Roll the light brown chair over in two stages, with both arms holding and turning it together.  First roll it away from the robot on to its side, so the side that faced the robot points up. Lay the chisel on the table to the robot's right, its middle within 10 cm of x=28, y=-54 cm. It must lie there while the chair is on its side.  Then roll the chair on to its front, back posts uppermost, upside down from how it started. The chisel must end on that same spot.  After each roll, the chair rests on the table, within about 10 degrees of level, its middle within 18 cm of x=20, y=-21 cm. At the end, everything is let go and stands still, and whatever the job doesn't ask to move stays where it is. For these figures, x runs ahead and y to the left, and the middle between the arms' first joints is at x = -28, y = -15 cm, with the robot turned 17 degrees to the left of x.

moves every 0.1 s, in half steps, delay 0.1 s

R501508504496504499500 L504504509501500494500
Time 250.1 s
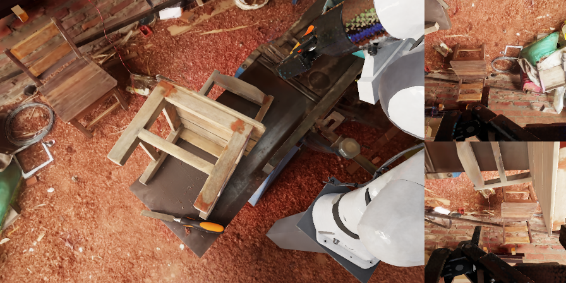C570 R536613335463588531434498425088e634568222 L425610210465587534432501427088e541570115

R502516511493506496500 L506510518501502488500
R503534523483514492500 L514522542501504476500
R503544533476520489500 L518528559503506466500
R505556542468524487493 L524534579505508456494
R504560546464528486493 L525536583506508452494
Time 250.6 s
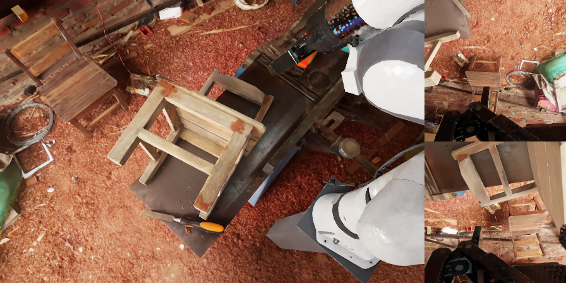C570 R537623340473594520423491436087e625558230 L429617221487592537432519429086e529561120

R506564546464530486491 L527538585505508450493
R504564546465528484500 L525540585505508450500
R505570542468530487494 L525538585507508450495
R508572539470534489500 L525538585506508452500
R510582529475538493500 L528538580514504456495
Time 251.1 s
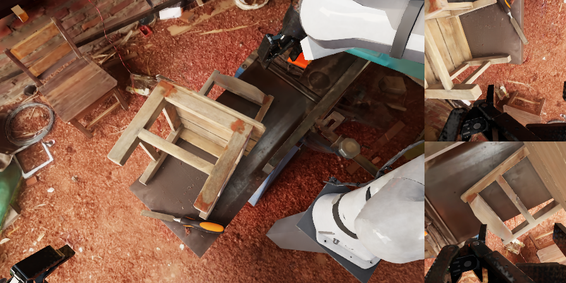C570 R539642351487599495407486465074e605545253 L437628243531586541443551435076e504547134

R511586525477542493500 L527536573521502459500
R509590522481544494500 L528538561532496466500
R509592522481542494500 L529540557537494469500
R509592522481542494495 L531542556541490472500
R511592523481544494495 L529544555542488474500
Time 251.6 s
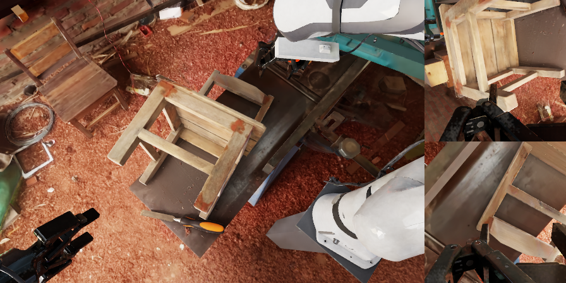C570 R543666356489597480401490507073e591543273 L445638259553558562466581452073e490544150

R509592524481544494495 L527542557542488474495
R509594522481542494500 L529542555542488474495
R505596515485536495500 L527542555542488474495
R500600508487530495500 L529542555542488476500
R493594494492520498500 L535536565535490479500
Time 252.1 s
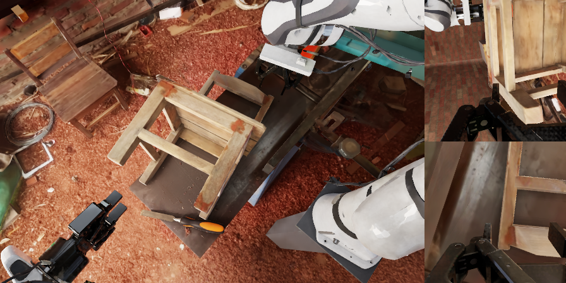C570 R546691360485594470409499542068e580548293 L453648272554518582491598485067e483545172

R490586490496512499500 L539530576528492484500
R488558487 L544514583518496492500
R492538488 L539508578509496496500
R495512497 L527500555
R498504500 L520502539
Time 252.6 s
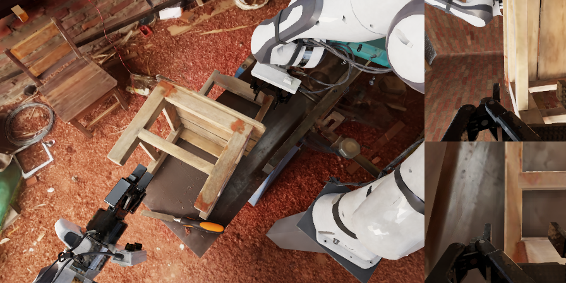C570 R544705357484594469412501547068e573554302 L463652291552501586500600499067e482552194

L507502516
L501502506
hold
hold
R496534491 L516502528
R492566480 L536504559
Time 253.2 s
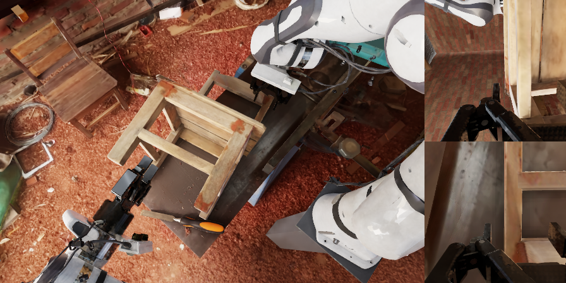C570 R544706357484594469412500547068e572555303 L465652294551501586500600499067e483552196

R492578478 L544506571
R493562484 L533508558
R495524495500500502460 L511502527500500498460
R498514498500500500460 L505500513500500498460
R498506502500500500460 L503500505502500500460
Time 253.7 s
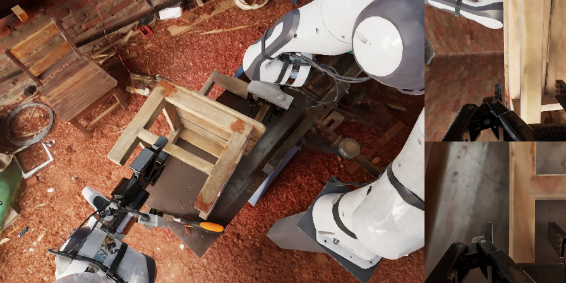C570 R543719353484594469412501547056e568560309 L472653306552501586501600499053e486554200

R498502500500500500460 L502498502502500500460
R500502500500502500460 L502500500500500500460
R502500500500502500464 L500500500500500500466
R500500500500500500473 L500500500500500500476
R498500502500500500476 L500500500500500500481
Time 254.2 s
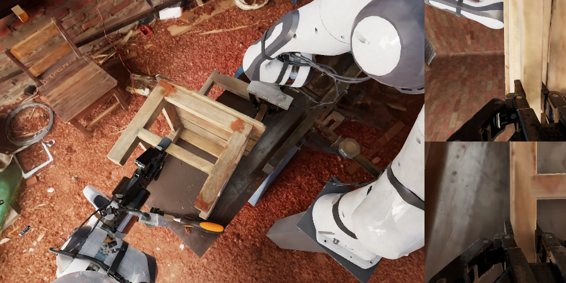C570 R543720353484594469412501547024e568560309 L472653306552501586500600499019e486554200

R498500502500500500476 L500500500500500500481
R500494502500500500476 L500494502500500500481
R500488500 L500488502
R506466499499500496490 L496472507497500495490
R513446497496502491490 L494458511496502491490
R524428493493504486490 L490450518495504485490
R531428490489504483490 L489454524496506483490
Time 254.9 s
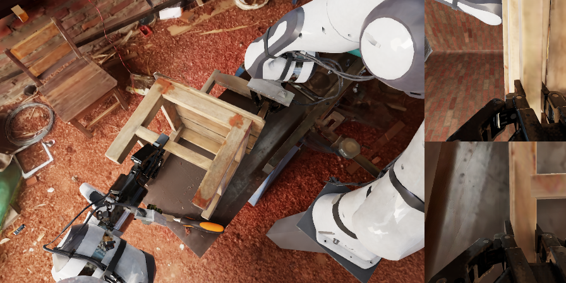C570 R545712352489594467413506548024e570557305 L471649308552501586506600495019e486553199

R539428488487506477490 L487466534491506478490
R541426488483506474490 L483472539489508473490
R544418487482506470490 L480478545486508470490
R544414487480506469490 L482482547486510468490
R541414488480506467490 L486486548484510468490
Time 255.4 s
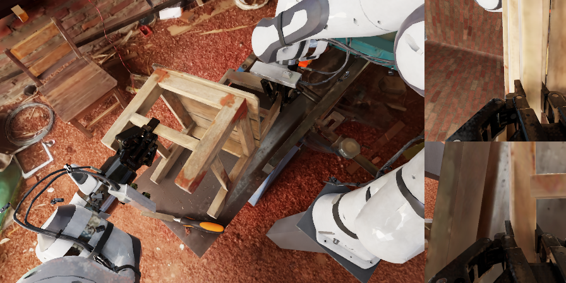C570 R556694349509589454420534550024e574552298 L466646317556500583529594480019e484557204

R539416490480508469490 L486490548484510468490
R533420491478506469490 L488500547484508468490
R530422492478506469490 L490504545482508468490
R526426495476506468490 L494512546482508468490
R523428497478508469490 L496514548482508470490
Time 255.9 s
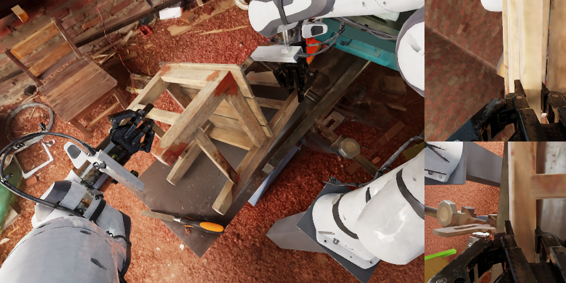C570 R565675347528573438437563546024e573553299 L463650328561498579552577462019e480566214

R520432500478508469490 L498520547482508470490
R516434501476508470490 L501524545482508470490
R511440504476508470490 L503530542482508470490
R509444506476508470490 L505536542482508470490
R507446508476508470490 L508540541482508470490
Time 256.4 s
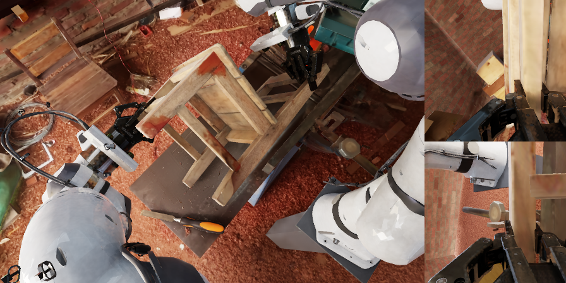C570 R570662348540551424460585535024e566560308 L462662338565497576566552446019e476579224

R504450511474508470490 L510542541482510470490
R499456514473508472490 L512548537480510469490
R498460518473506472490 L515550536480508469490
R496468518475506474490 L516548530481508473490
R494474519476506477490 L515544528485506476490
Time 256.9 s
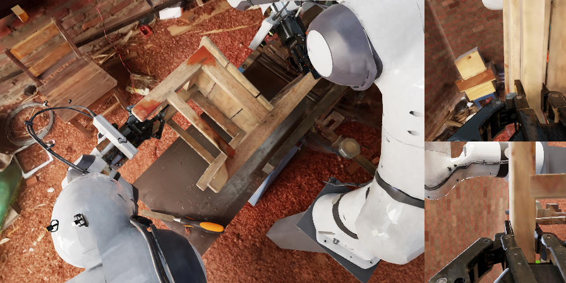C570 R570654351545523413484597517024e558574319 L465680345568496573572521434019e471595231

R493486515481506482490 L513538523488506481490
R494492511484504486490 L512532519491504484490
R497496505490504492490 L507518514496504491490
R497496503493502494490 L506508510499504494490
R498496500 L503498507
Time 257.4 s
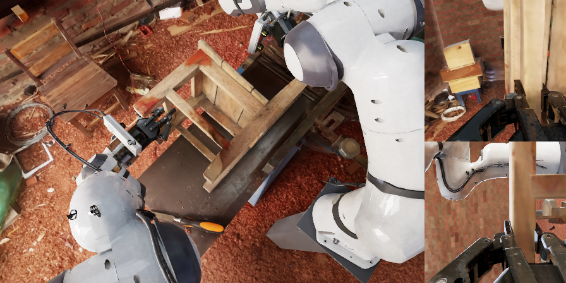C570 R569656354544510411494600508024e555586326 L467691349570495572572508431019e469606234

R497496497 L503496503
R498498498 L503496503
R498500498 L504498501
R498502498 L504500501
R498504498 L504502501
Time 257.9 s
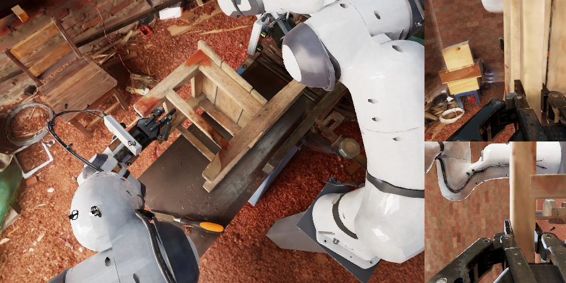C570 R569656354544509410495600507024e555587327 L467692349570494571571508430019e468608234

R498504498 L504502501
R498506500 L504502501
R498506500 L504502501
R500506500 L504502501
R498506500 L504502501
R498504500 L504502501
R498504500 L504502501
R498504500 L504502501
R498504500500502500540 L504502501500500500540
R498504500500502500540 L504502501500500500540
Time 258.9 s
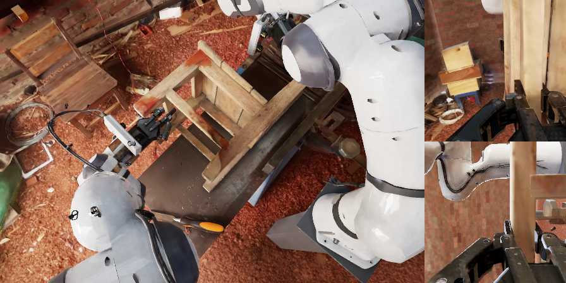C570 R569656354544508410495600507025e555588327 L467692349570493571571508430019e468609234

R498504500500502500540 L502502500500500500540
R502500502500500498533 L494500499500500502537
R497496516500500500524 L484498488500500500528
R490494527500500500515 L480500479498500500518
R475486540497494503505 L460502457500500500509
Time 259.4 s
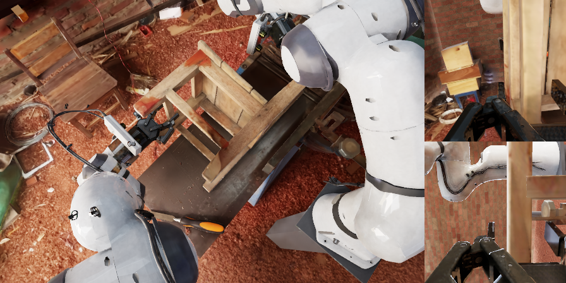C570 R567657356543509410495600507067e554590328 L466693348570494571571507430066e466608233

R464478543496490507500 L443502441
R454458535494480517500 L427502421500500500500
R453444521491474525500 L420502413
R453432498490466528500 L425488412492498509500
R454430484491464531500 L428480415487498514500
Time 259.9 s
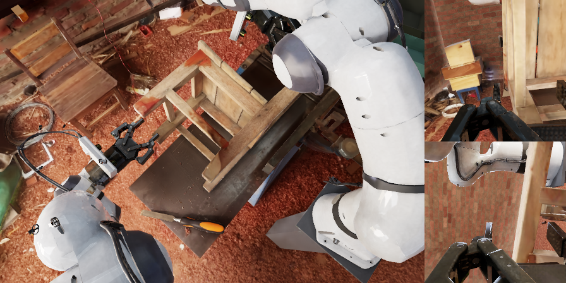C570 R556646363557512419477597498065e551591326 L447694328570496571571508430066e459602228

R455434470491462533500 L434462416479498520500
R459442463489464532500 L436458415475498523500
R456454448487464532495 L435456412472496527500
R454460439489464532495 L439454413472496527500
R451462432489464532495 L440458416472496527500
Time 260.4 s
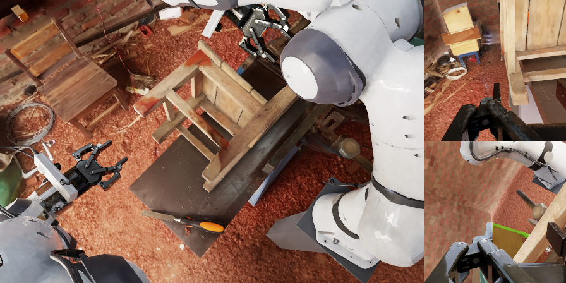C570 R542632352575526439452585477060e550573311 L429683307565527571572508431066e460582218

R452460430489464534500 L436458415472496527500
R452468430489464534500 L443460422475498523500
R450470430489464534500 L453464433477498520500
R445486425489466532500 L471480455483498513500
R443502424489468532500 L482486471490498510500
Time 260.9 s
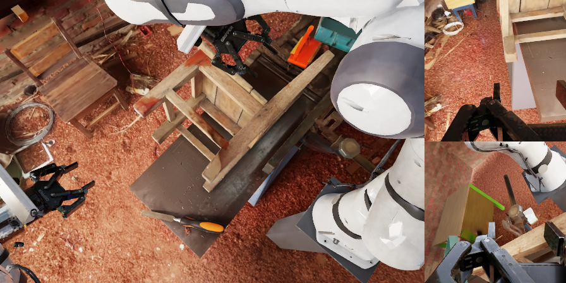C570 R527623334580546461440563451060e555558295 L414673289556553564572508431066e466568209

R439538423487470532500 L494496489
R436556425487472532500 L497500495
R431572422487472530500
R431576420487472530500
R430578417489472532500
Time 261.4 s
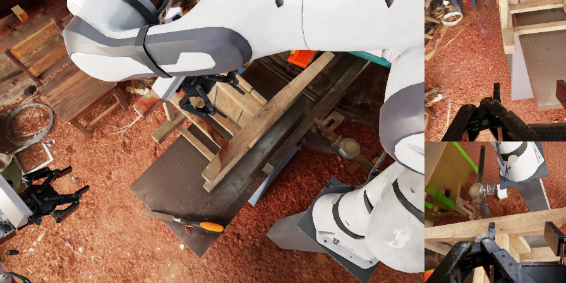C570 R508637314572565476442538428060e557553284 L413673287555556563572508431066e467565208

R431576420489474532500
R431576420487474532500
R429578421487474532500
R431580422489474530495
R433580420489472530495
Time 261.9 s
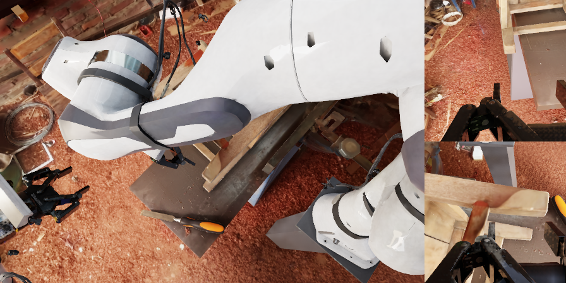C570 R489656293556582484455514412058e556552279 L413673287555556563572508431066e467565208

R450586420493474525500
R464592421496478520500
R486600421501482513500
R496604423506484510500
R509608430509486508500
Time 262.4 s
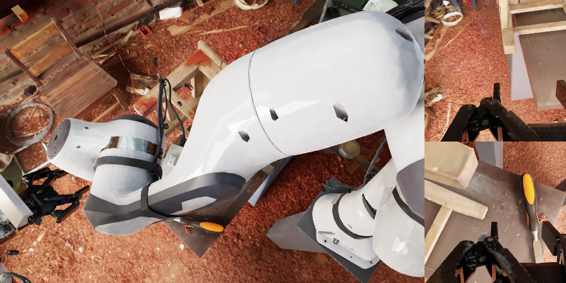C570 R480680272545589492472505404054e551554275 L413673287555555563572508431066e467565208

R512610435509488508500
R518602453507490506500
R519590467505492503500
R517560487
R515540499
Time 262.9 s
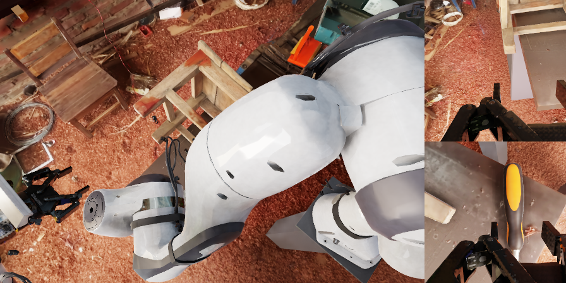C570 R484704260541591500480509402054e543559274 L413673287555555563572508431066e467565208

R507516504
R504504501
R500500500
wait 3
R516530501
R531562500
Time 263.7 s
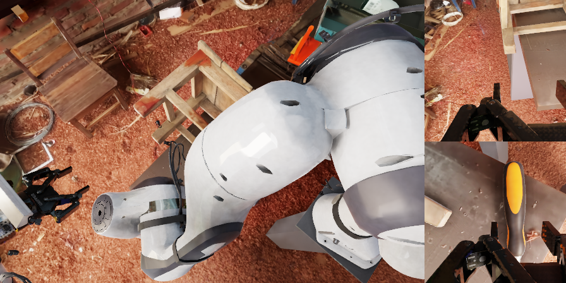C570 R486707260541591500480509402054e541561274 L413673287555555563572508431066e467565208

R531574498
R523558499
R508524500502500500460
R506512499500500500460
R500506500500500502460
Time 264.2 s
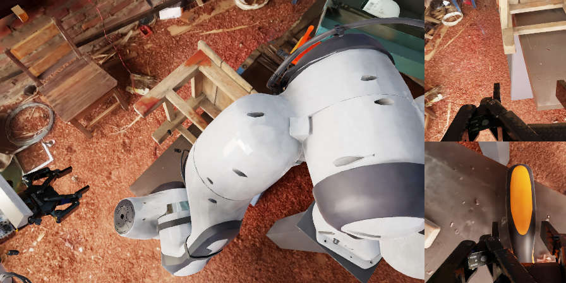C570 R491719260542591501480510402042e537565275 L413673287555555563572508431066e467565208

R500504502500500502460
R500502500500500500468
R500500500500500500470
R500500500500500500470
R500500500500500500470
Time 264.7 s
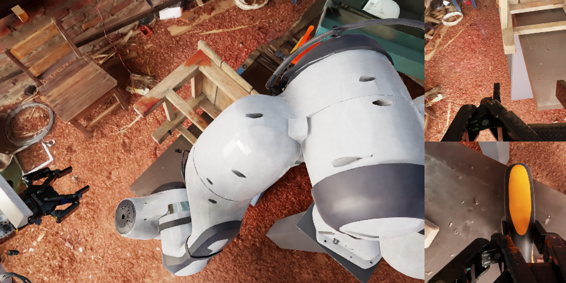C570 R491719260541591500480510403031e538564275 L413673287555555563572508431066e467565208

R498486500
R494472501
R485434505498502500490
R478408508498504500490
R472382516497510497490
R473376521497512497490
R471372529493514496490
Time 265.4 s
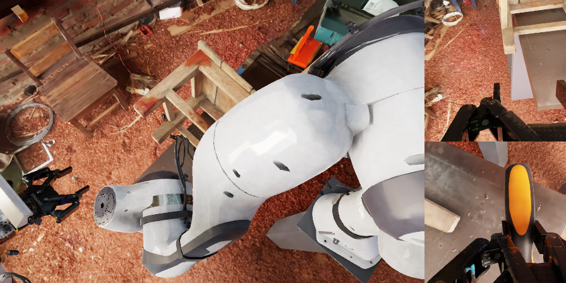C570 R485696263541591497474509404031e547557273 L413673287555555563572508431066e467565208

R472372533493516496490
R473374531493516494490
R471374533495516497490
R483382541496520499490
R496388554496524499490
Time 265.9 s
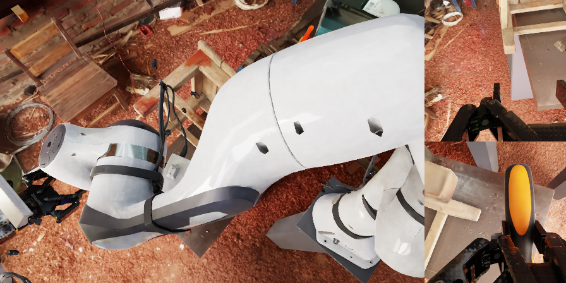C570 R478664273542590487459506409031e558550273 L413673287555555563572508431066e467565208

R517402571498526502490
R526410579497528503490
R538416588498532508490
R542418591498532508490
R542420591500532508490
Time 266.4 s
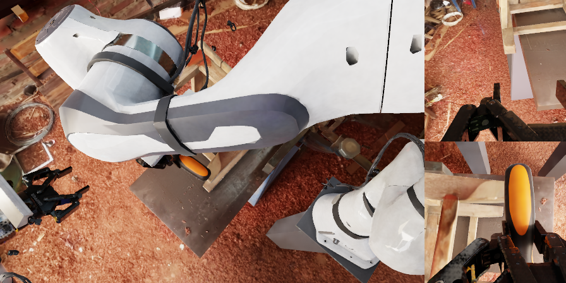C570 R485641296532592476435503424031e570546273 L413673287555555563572508431066e467565208

R540420590501532506490
R540424590501534506490
R541426593499534506490
R545452594497536505490
R549474594497536503490
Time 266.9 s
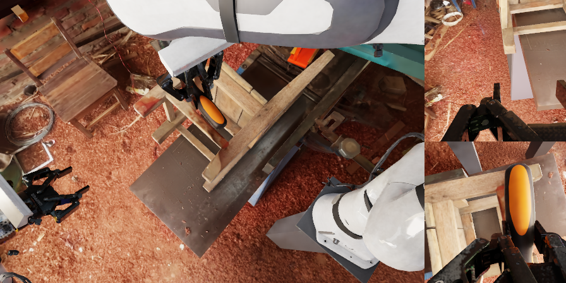C570 R497623321519593469414500448031e579544273 L413673287555555563572508431066e467565208

R557512596495538503490
R557532596496540501490
R561548599496542501490
R559550598496540501490
R559546598495540503490
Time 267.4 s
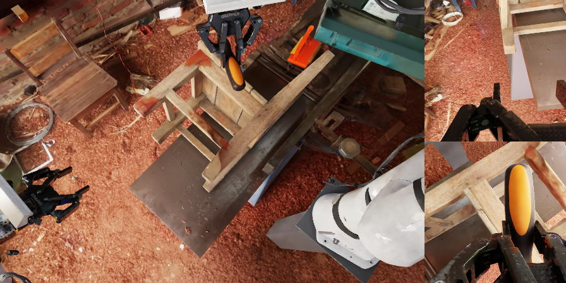C570 R513631347505592461401499484031e580545281 L413673287555555563572508431066e467565208

R561546599496542501490
R560546601496542501490
R558546600496540501490
R549558586498536502490
R544570573498532502490
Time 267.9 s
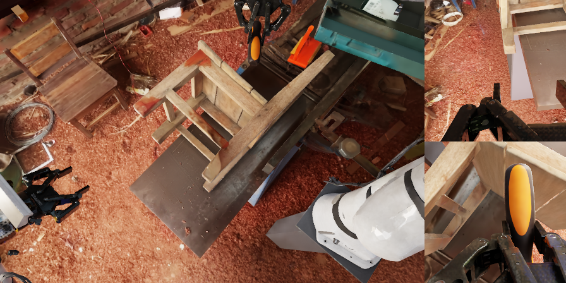C570 R530645373490591459402499521031e578549293 L413673287555555563572508431066e467565208

R527592545500522500490
R520606529500516500490
R510622508502510500490
R510628502502508500490
R510630500502508500490
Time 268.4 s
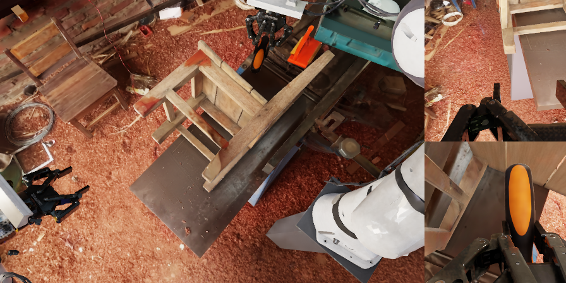C570 R537674379486591461406500535031e574555304 L413673287555555563572508431066e467565208

R508630502502508500490
R504628501502506500490
R503628497502506500490
R497614493
R494598490
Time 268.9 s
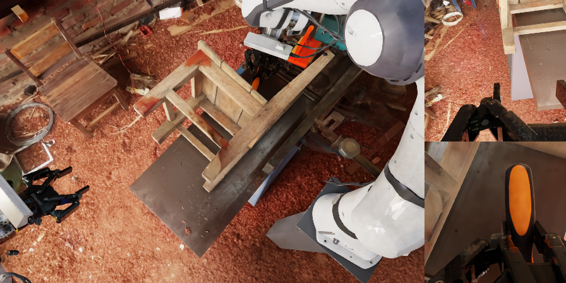C570 R539708378485592463409501540031e568565315 L413673287555555563572508431066e467565208

R491562494
R493538496
R496518501
R496514501
R496512501
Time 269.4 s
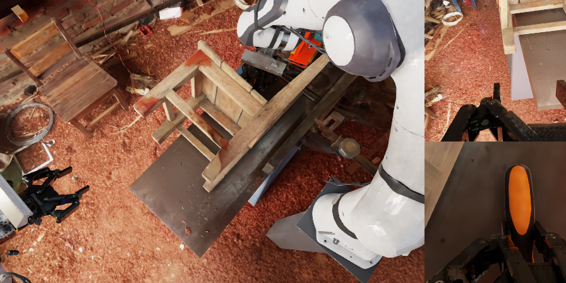C570 R538718377485592463409501540031e565571320 L413673287555555563572508431066e467565208

R496508501
R498504502
R498504502
R498504502
R498504502
R498504502
R498504502
R498504502
R498504502
R498504502502500500523
R498504502502500500523
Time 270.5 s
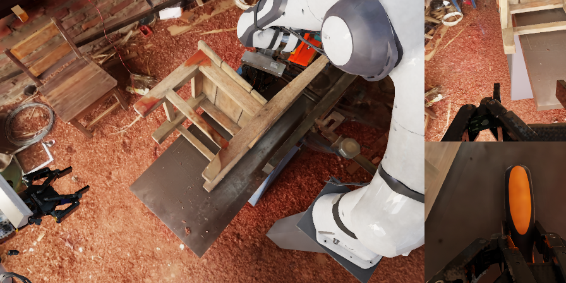C570 R538719377484591463409501540030e565571321 L413673287555555563572508431066e467565208

R498502502502500500523
R498498498500502500515
R502482502500502500506
R503470503
R509440508498500502500 L507506506
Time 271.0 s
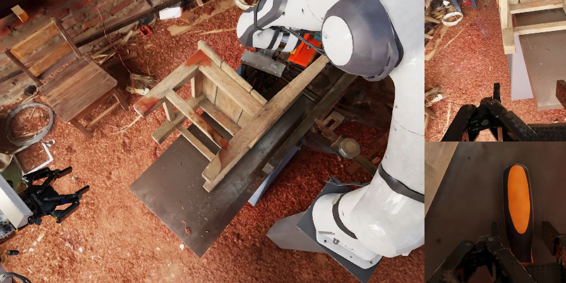C570 R538717378483592464409500541053e566570320 L413673287555555563572508431066e467566208

R515422516495500503500 L512510513
R529402529490504506500 L525524528
R541398539486508509500 L530536539
R556402545481510514507 L540548550
R562408546478510516507 L543550556
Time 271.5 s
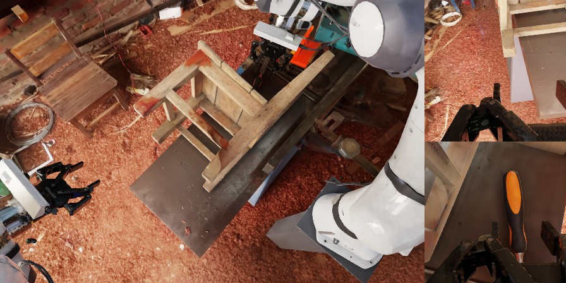C570 R546693385475587457411497546054e574565318 L420679294555555562571508430066e469568211

R571414532475510519508 L545550559
R574418516475510519500 L545550559
R582420497477512520500 L545550557
R586418488479512520500 L545550557
R588416482477512520500 L545550559
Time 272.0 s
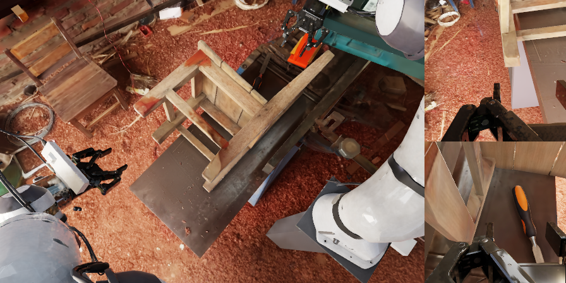C570 R566672388455570444418492557063e587567322 L433692308555556562571508430066e471574219

R590416482477512520500 L543552558
R583424477477512520500 L543550558
R574432469477512520500 L545550559
R547454461480510516500 L540544554
R527470461483508511500 L535540546
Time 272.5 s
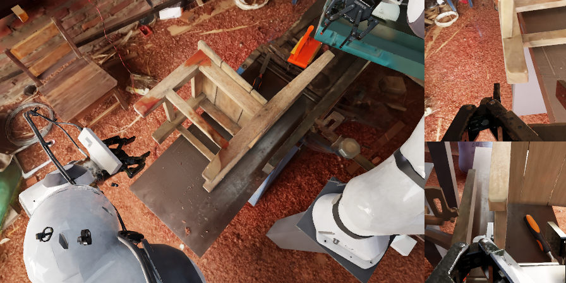C570 R586653380438548439427491567063e598567323 L446705323555556562571508430066e474583226

R501492465490504506500 L520526531
R491500474 L512518521
R493502486 L502506511
R497500495 L501502506
hold
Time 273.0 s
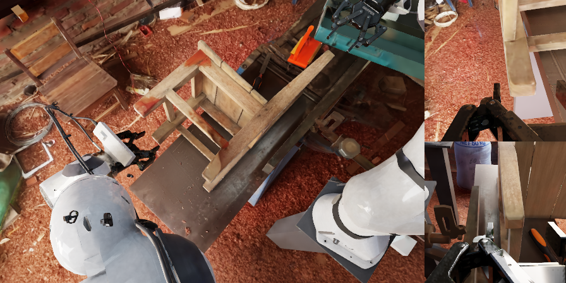C570 R586652375435544438428491569063e599565320 L449709327555556563571508430066e475588229

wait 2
R480516477 L518520522
R458530456 L535540544
R450536448 L540548552
R459528461 L530536543
R482512480500502500460 L511512523500500498460
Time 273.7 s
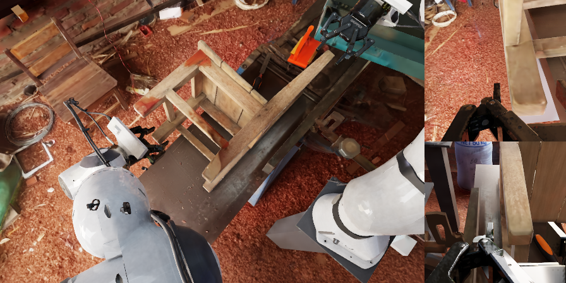C570 R578658367436544437428492568063e596562317 L456717336555556563572508431066e476594232

R490506490500502500460 L506506510500500498460
R495502497500500500460 L502504502500500500460
R496500499500500500460 L502500500500500500460
R498500500500500500460 L500498502500500500460
R500500500500500500469 L500500500500500500464
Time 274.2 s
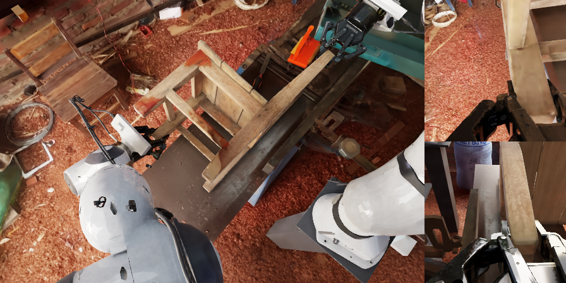C570 R576659366435544438428492569029e596560316 L457717337555555563572507431036e476596233

R500500498500500500471 L500500500500500500464
R500500498500500500471 L500500500500500500464
R500494498500500500471 L500494500
R498488498 L500488498
R490466492495500495490 L499478485497500495490
R481446486491500492490 L498468473493500492490
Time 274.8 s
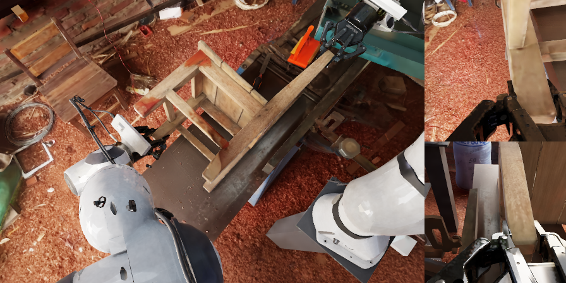C570 R576658365436544438428493569029e595559314 L457718336555556562572506431036e476594233

R466424478488500487490 L493458456491502486490
R459418473484500486490 L491460445487502483490
R446418468480498479490 L494472423482502478490
R438418466476498477490 L494476413479500475490
R429416466473500474490 L499478402475500472490
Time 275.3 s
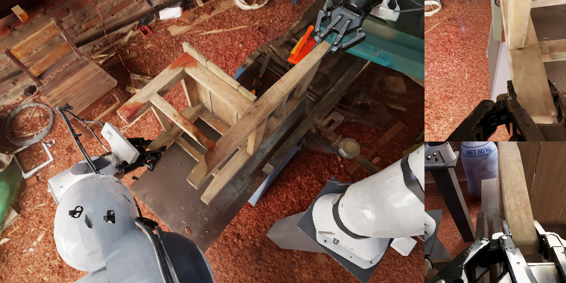C570 R564640359443545431429515569029e592553306 L456713319564555554571484432036e473588228

R427416468471500473490 L501476400476502470490
R426426474469500471490 L505476399476502470490
R423432477469500471490 L507478399476500468490
R425444480469500471490 L511480400476500470490
R428450484469500471490 L514480405476500470490
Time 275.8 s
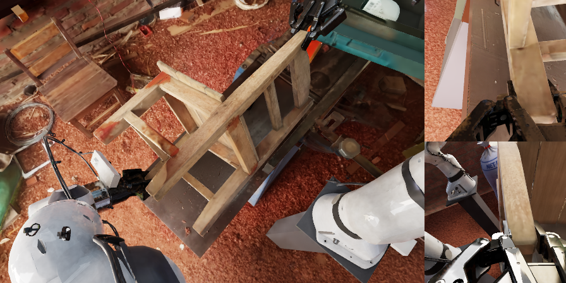C570 R544624352454540421438549561029e586552303 L458711292578548541562449440036e466584223

R428464491469500471490 L515480409474500470490
R428470493469500471490 L519482410474500468490
R429482495469500471490 L521484412476500468490
R433490498471500471490 L522486417476500468490
R434502502471500471490 L525486420476500468490
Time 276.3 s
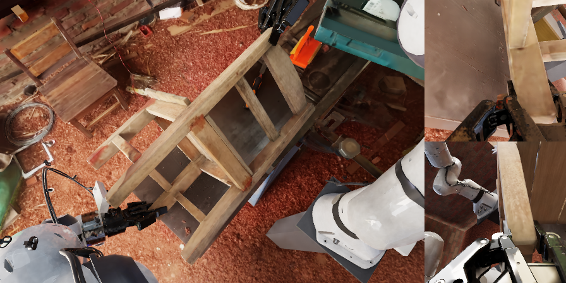C570 R526622350464530412456578545029e578558310 L464711268589534530545422457036e460585221

R436508505469500471490 L525486422476500468490
R437520507469500471490 L527488424476500468490
R439528507469500471490 L528490428476500468490
R445538509471500471490 L529490433476500468490
R447544509469500471490 L530492437476500468490
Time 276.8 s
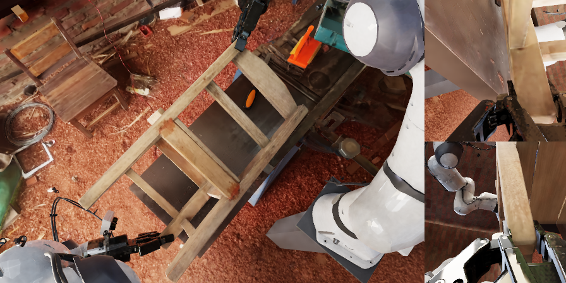C570 R511632351470517406480595523029e569571321 L472711248596516524521405479036e454592220

R455548511472500476490 L525494448478500471490
R461548510476500478490 L521496458481500473490
R472538508481500484490 L516500471486500479490
R478532508484500486490 L515502477490500481490
R487520505489500494490 L507504487494500489490
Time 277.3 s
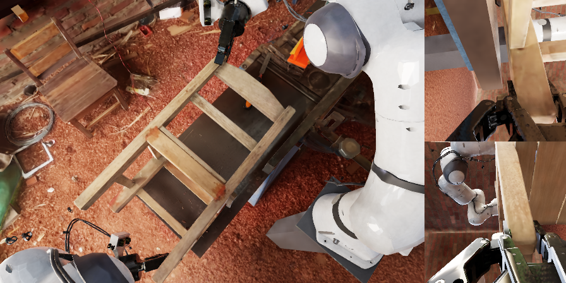C570 R502648353471506404500600507029e563585330 L478714237597501523502400496036e449600220

R491512504490500498490 L504502493498500491490
R495498503 L498500500
R498496502 L498502500
R498496500 L498504500
R498498500 L500506500
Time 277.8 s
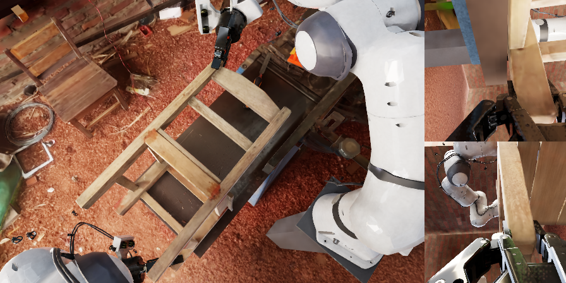C570 R501651353471504404502600504029e562590332 L478716236597498524498400498036e448604220

R500500500 L500506500
R500502500 L500508500
L500510500
L500510500
L500510500
L500510500
L500510500
L500510500
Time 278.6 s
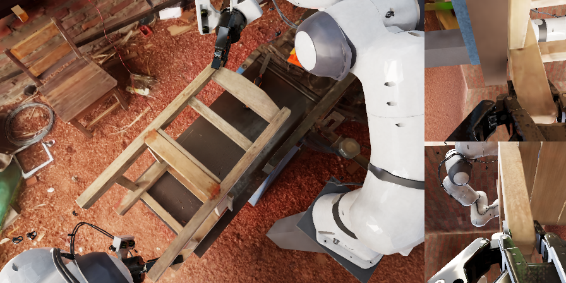C570 R501651353472503404501600503029e562591332 L478716236597497523497400498036e447605220

L500510500
L500510500
R500504500500500500538 L498510500502500502530
R500504500500500500538 L498510500502500502530
R500504502500500500538 L498510500502500502530
R500500502500500500529 L498502500500500500522
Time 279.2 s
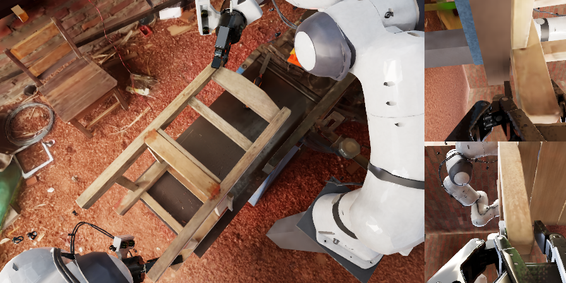C570 R501652353471502404501600502046e562592333 L478717236597498523498400497053e447606220

R504496519502500500520 L480498496500500500512
R509496535500500500511 L461498490
R524492552509502498500 L423490479
R531488558515504495500 L396484471
R532458533528502492500 L387460472
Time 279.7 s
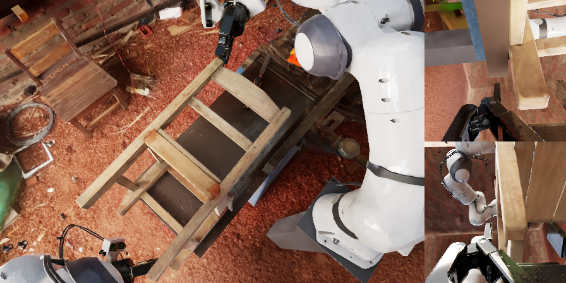C570 R505651363470509405503600508066e564591333 L464716233597498524499400497065e443606217

R527438506535502489500 L399442474
R518412483535498489500 L438446485
R514398481529496490500 L465460490
R508426490516496493500 L493484496
R507456495509498496500 L498496498
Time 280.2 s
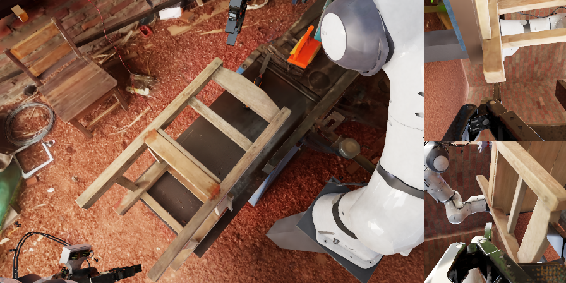C570 R510629362473536411510593535066e567574324 L449705229597498524498400497065e437604210

R505488497
hold
hold
hold
hold
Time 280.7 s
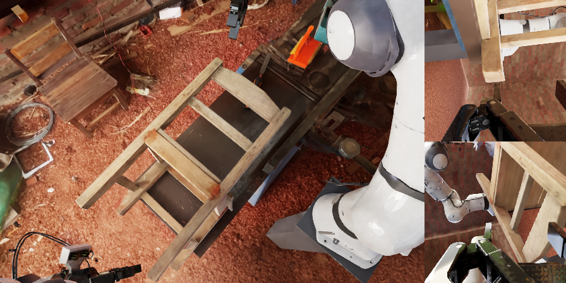C570 R510627362474537411511593535066e567572322 L449705229597498523498400497065e437604210

hold
hold
hold
hold
hold
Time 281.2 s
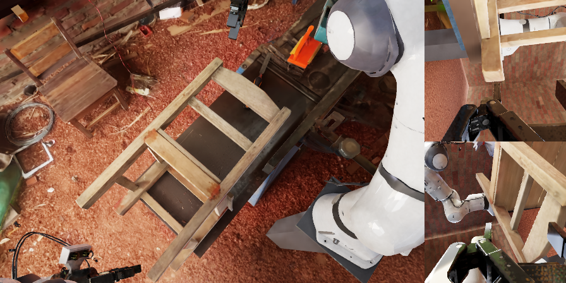C570 R510627362474537411511593535066e567572322 L449705229597498523498400497065e437604210

hold
hold
hold
hold
hold
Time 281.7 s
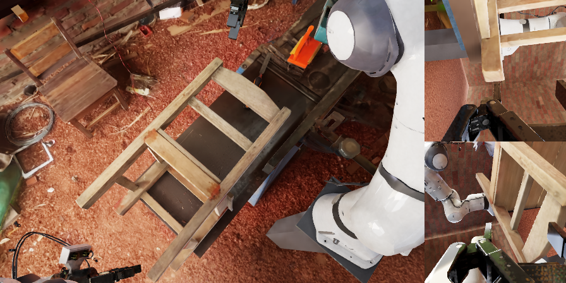C570 R510627362474537411511593535066e567572322 L449705229597498523498400497065e437604210

done
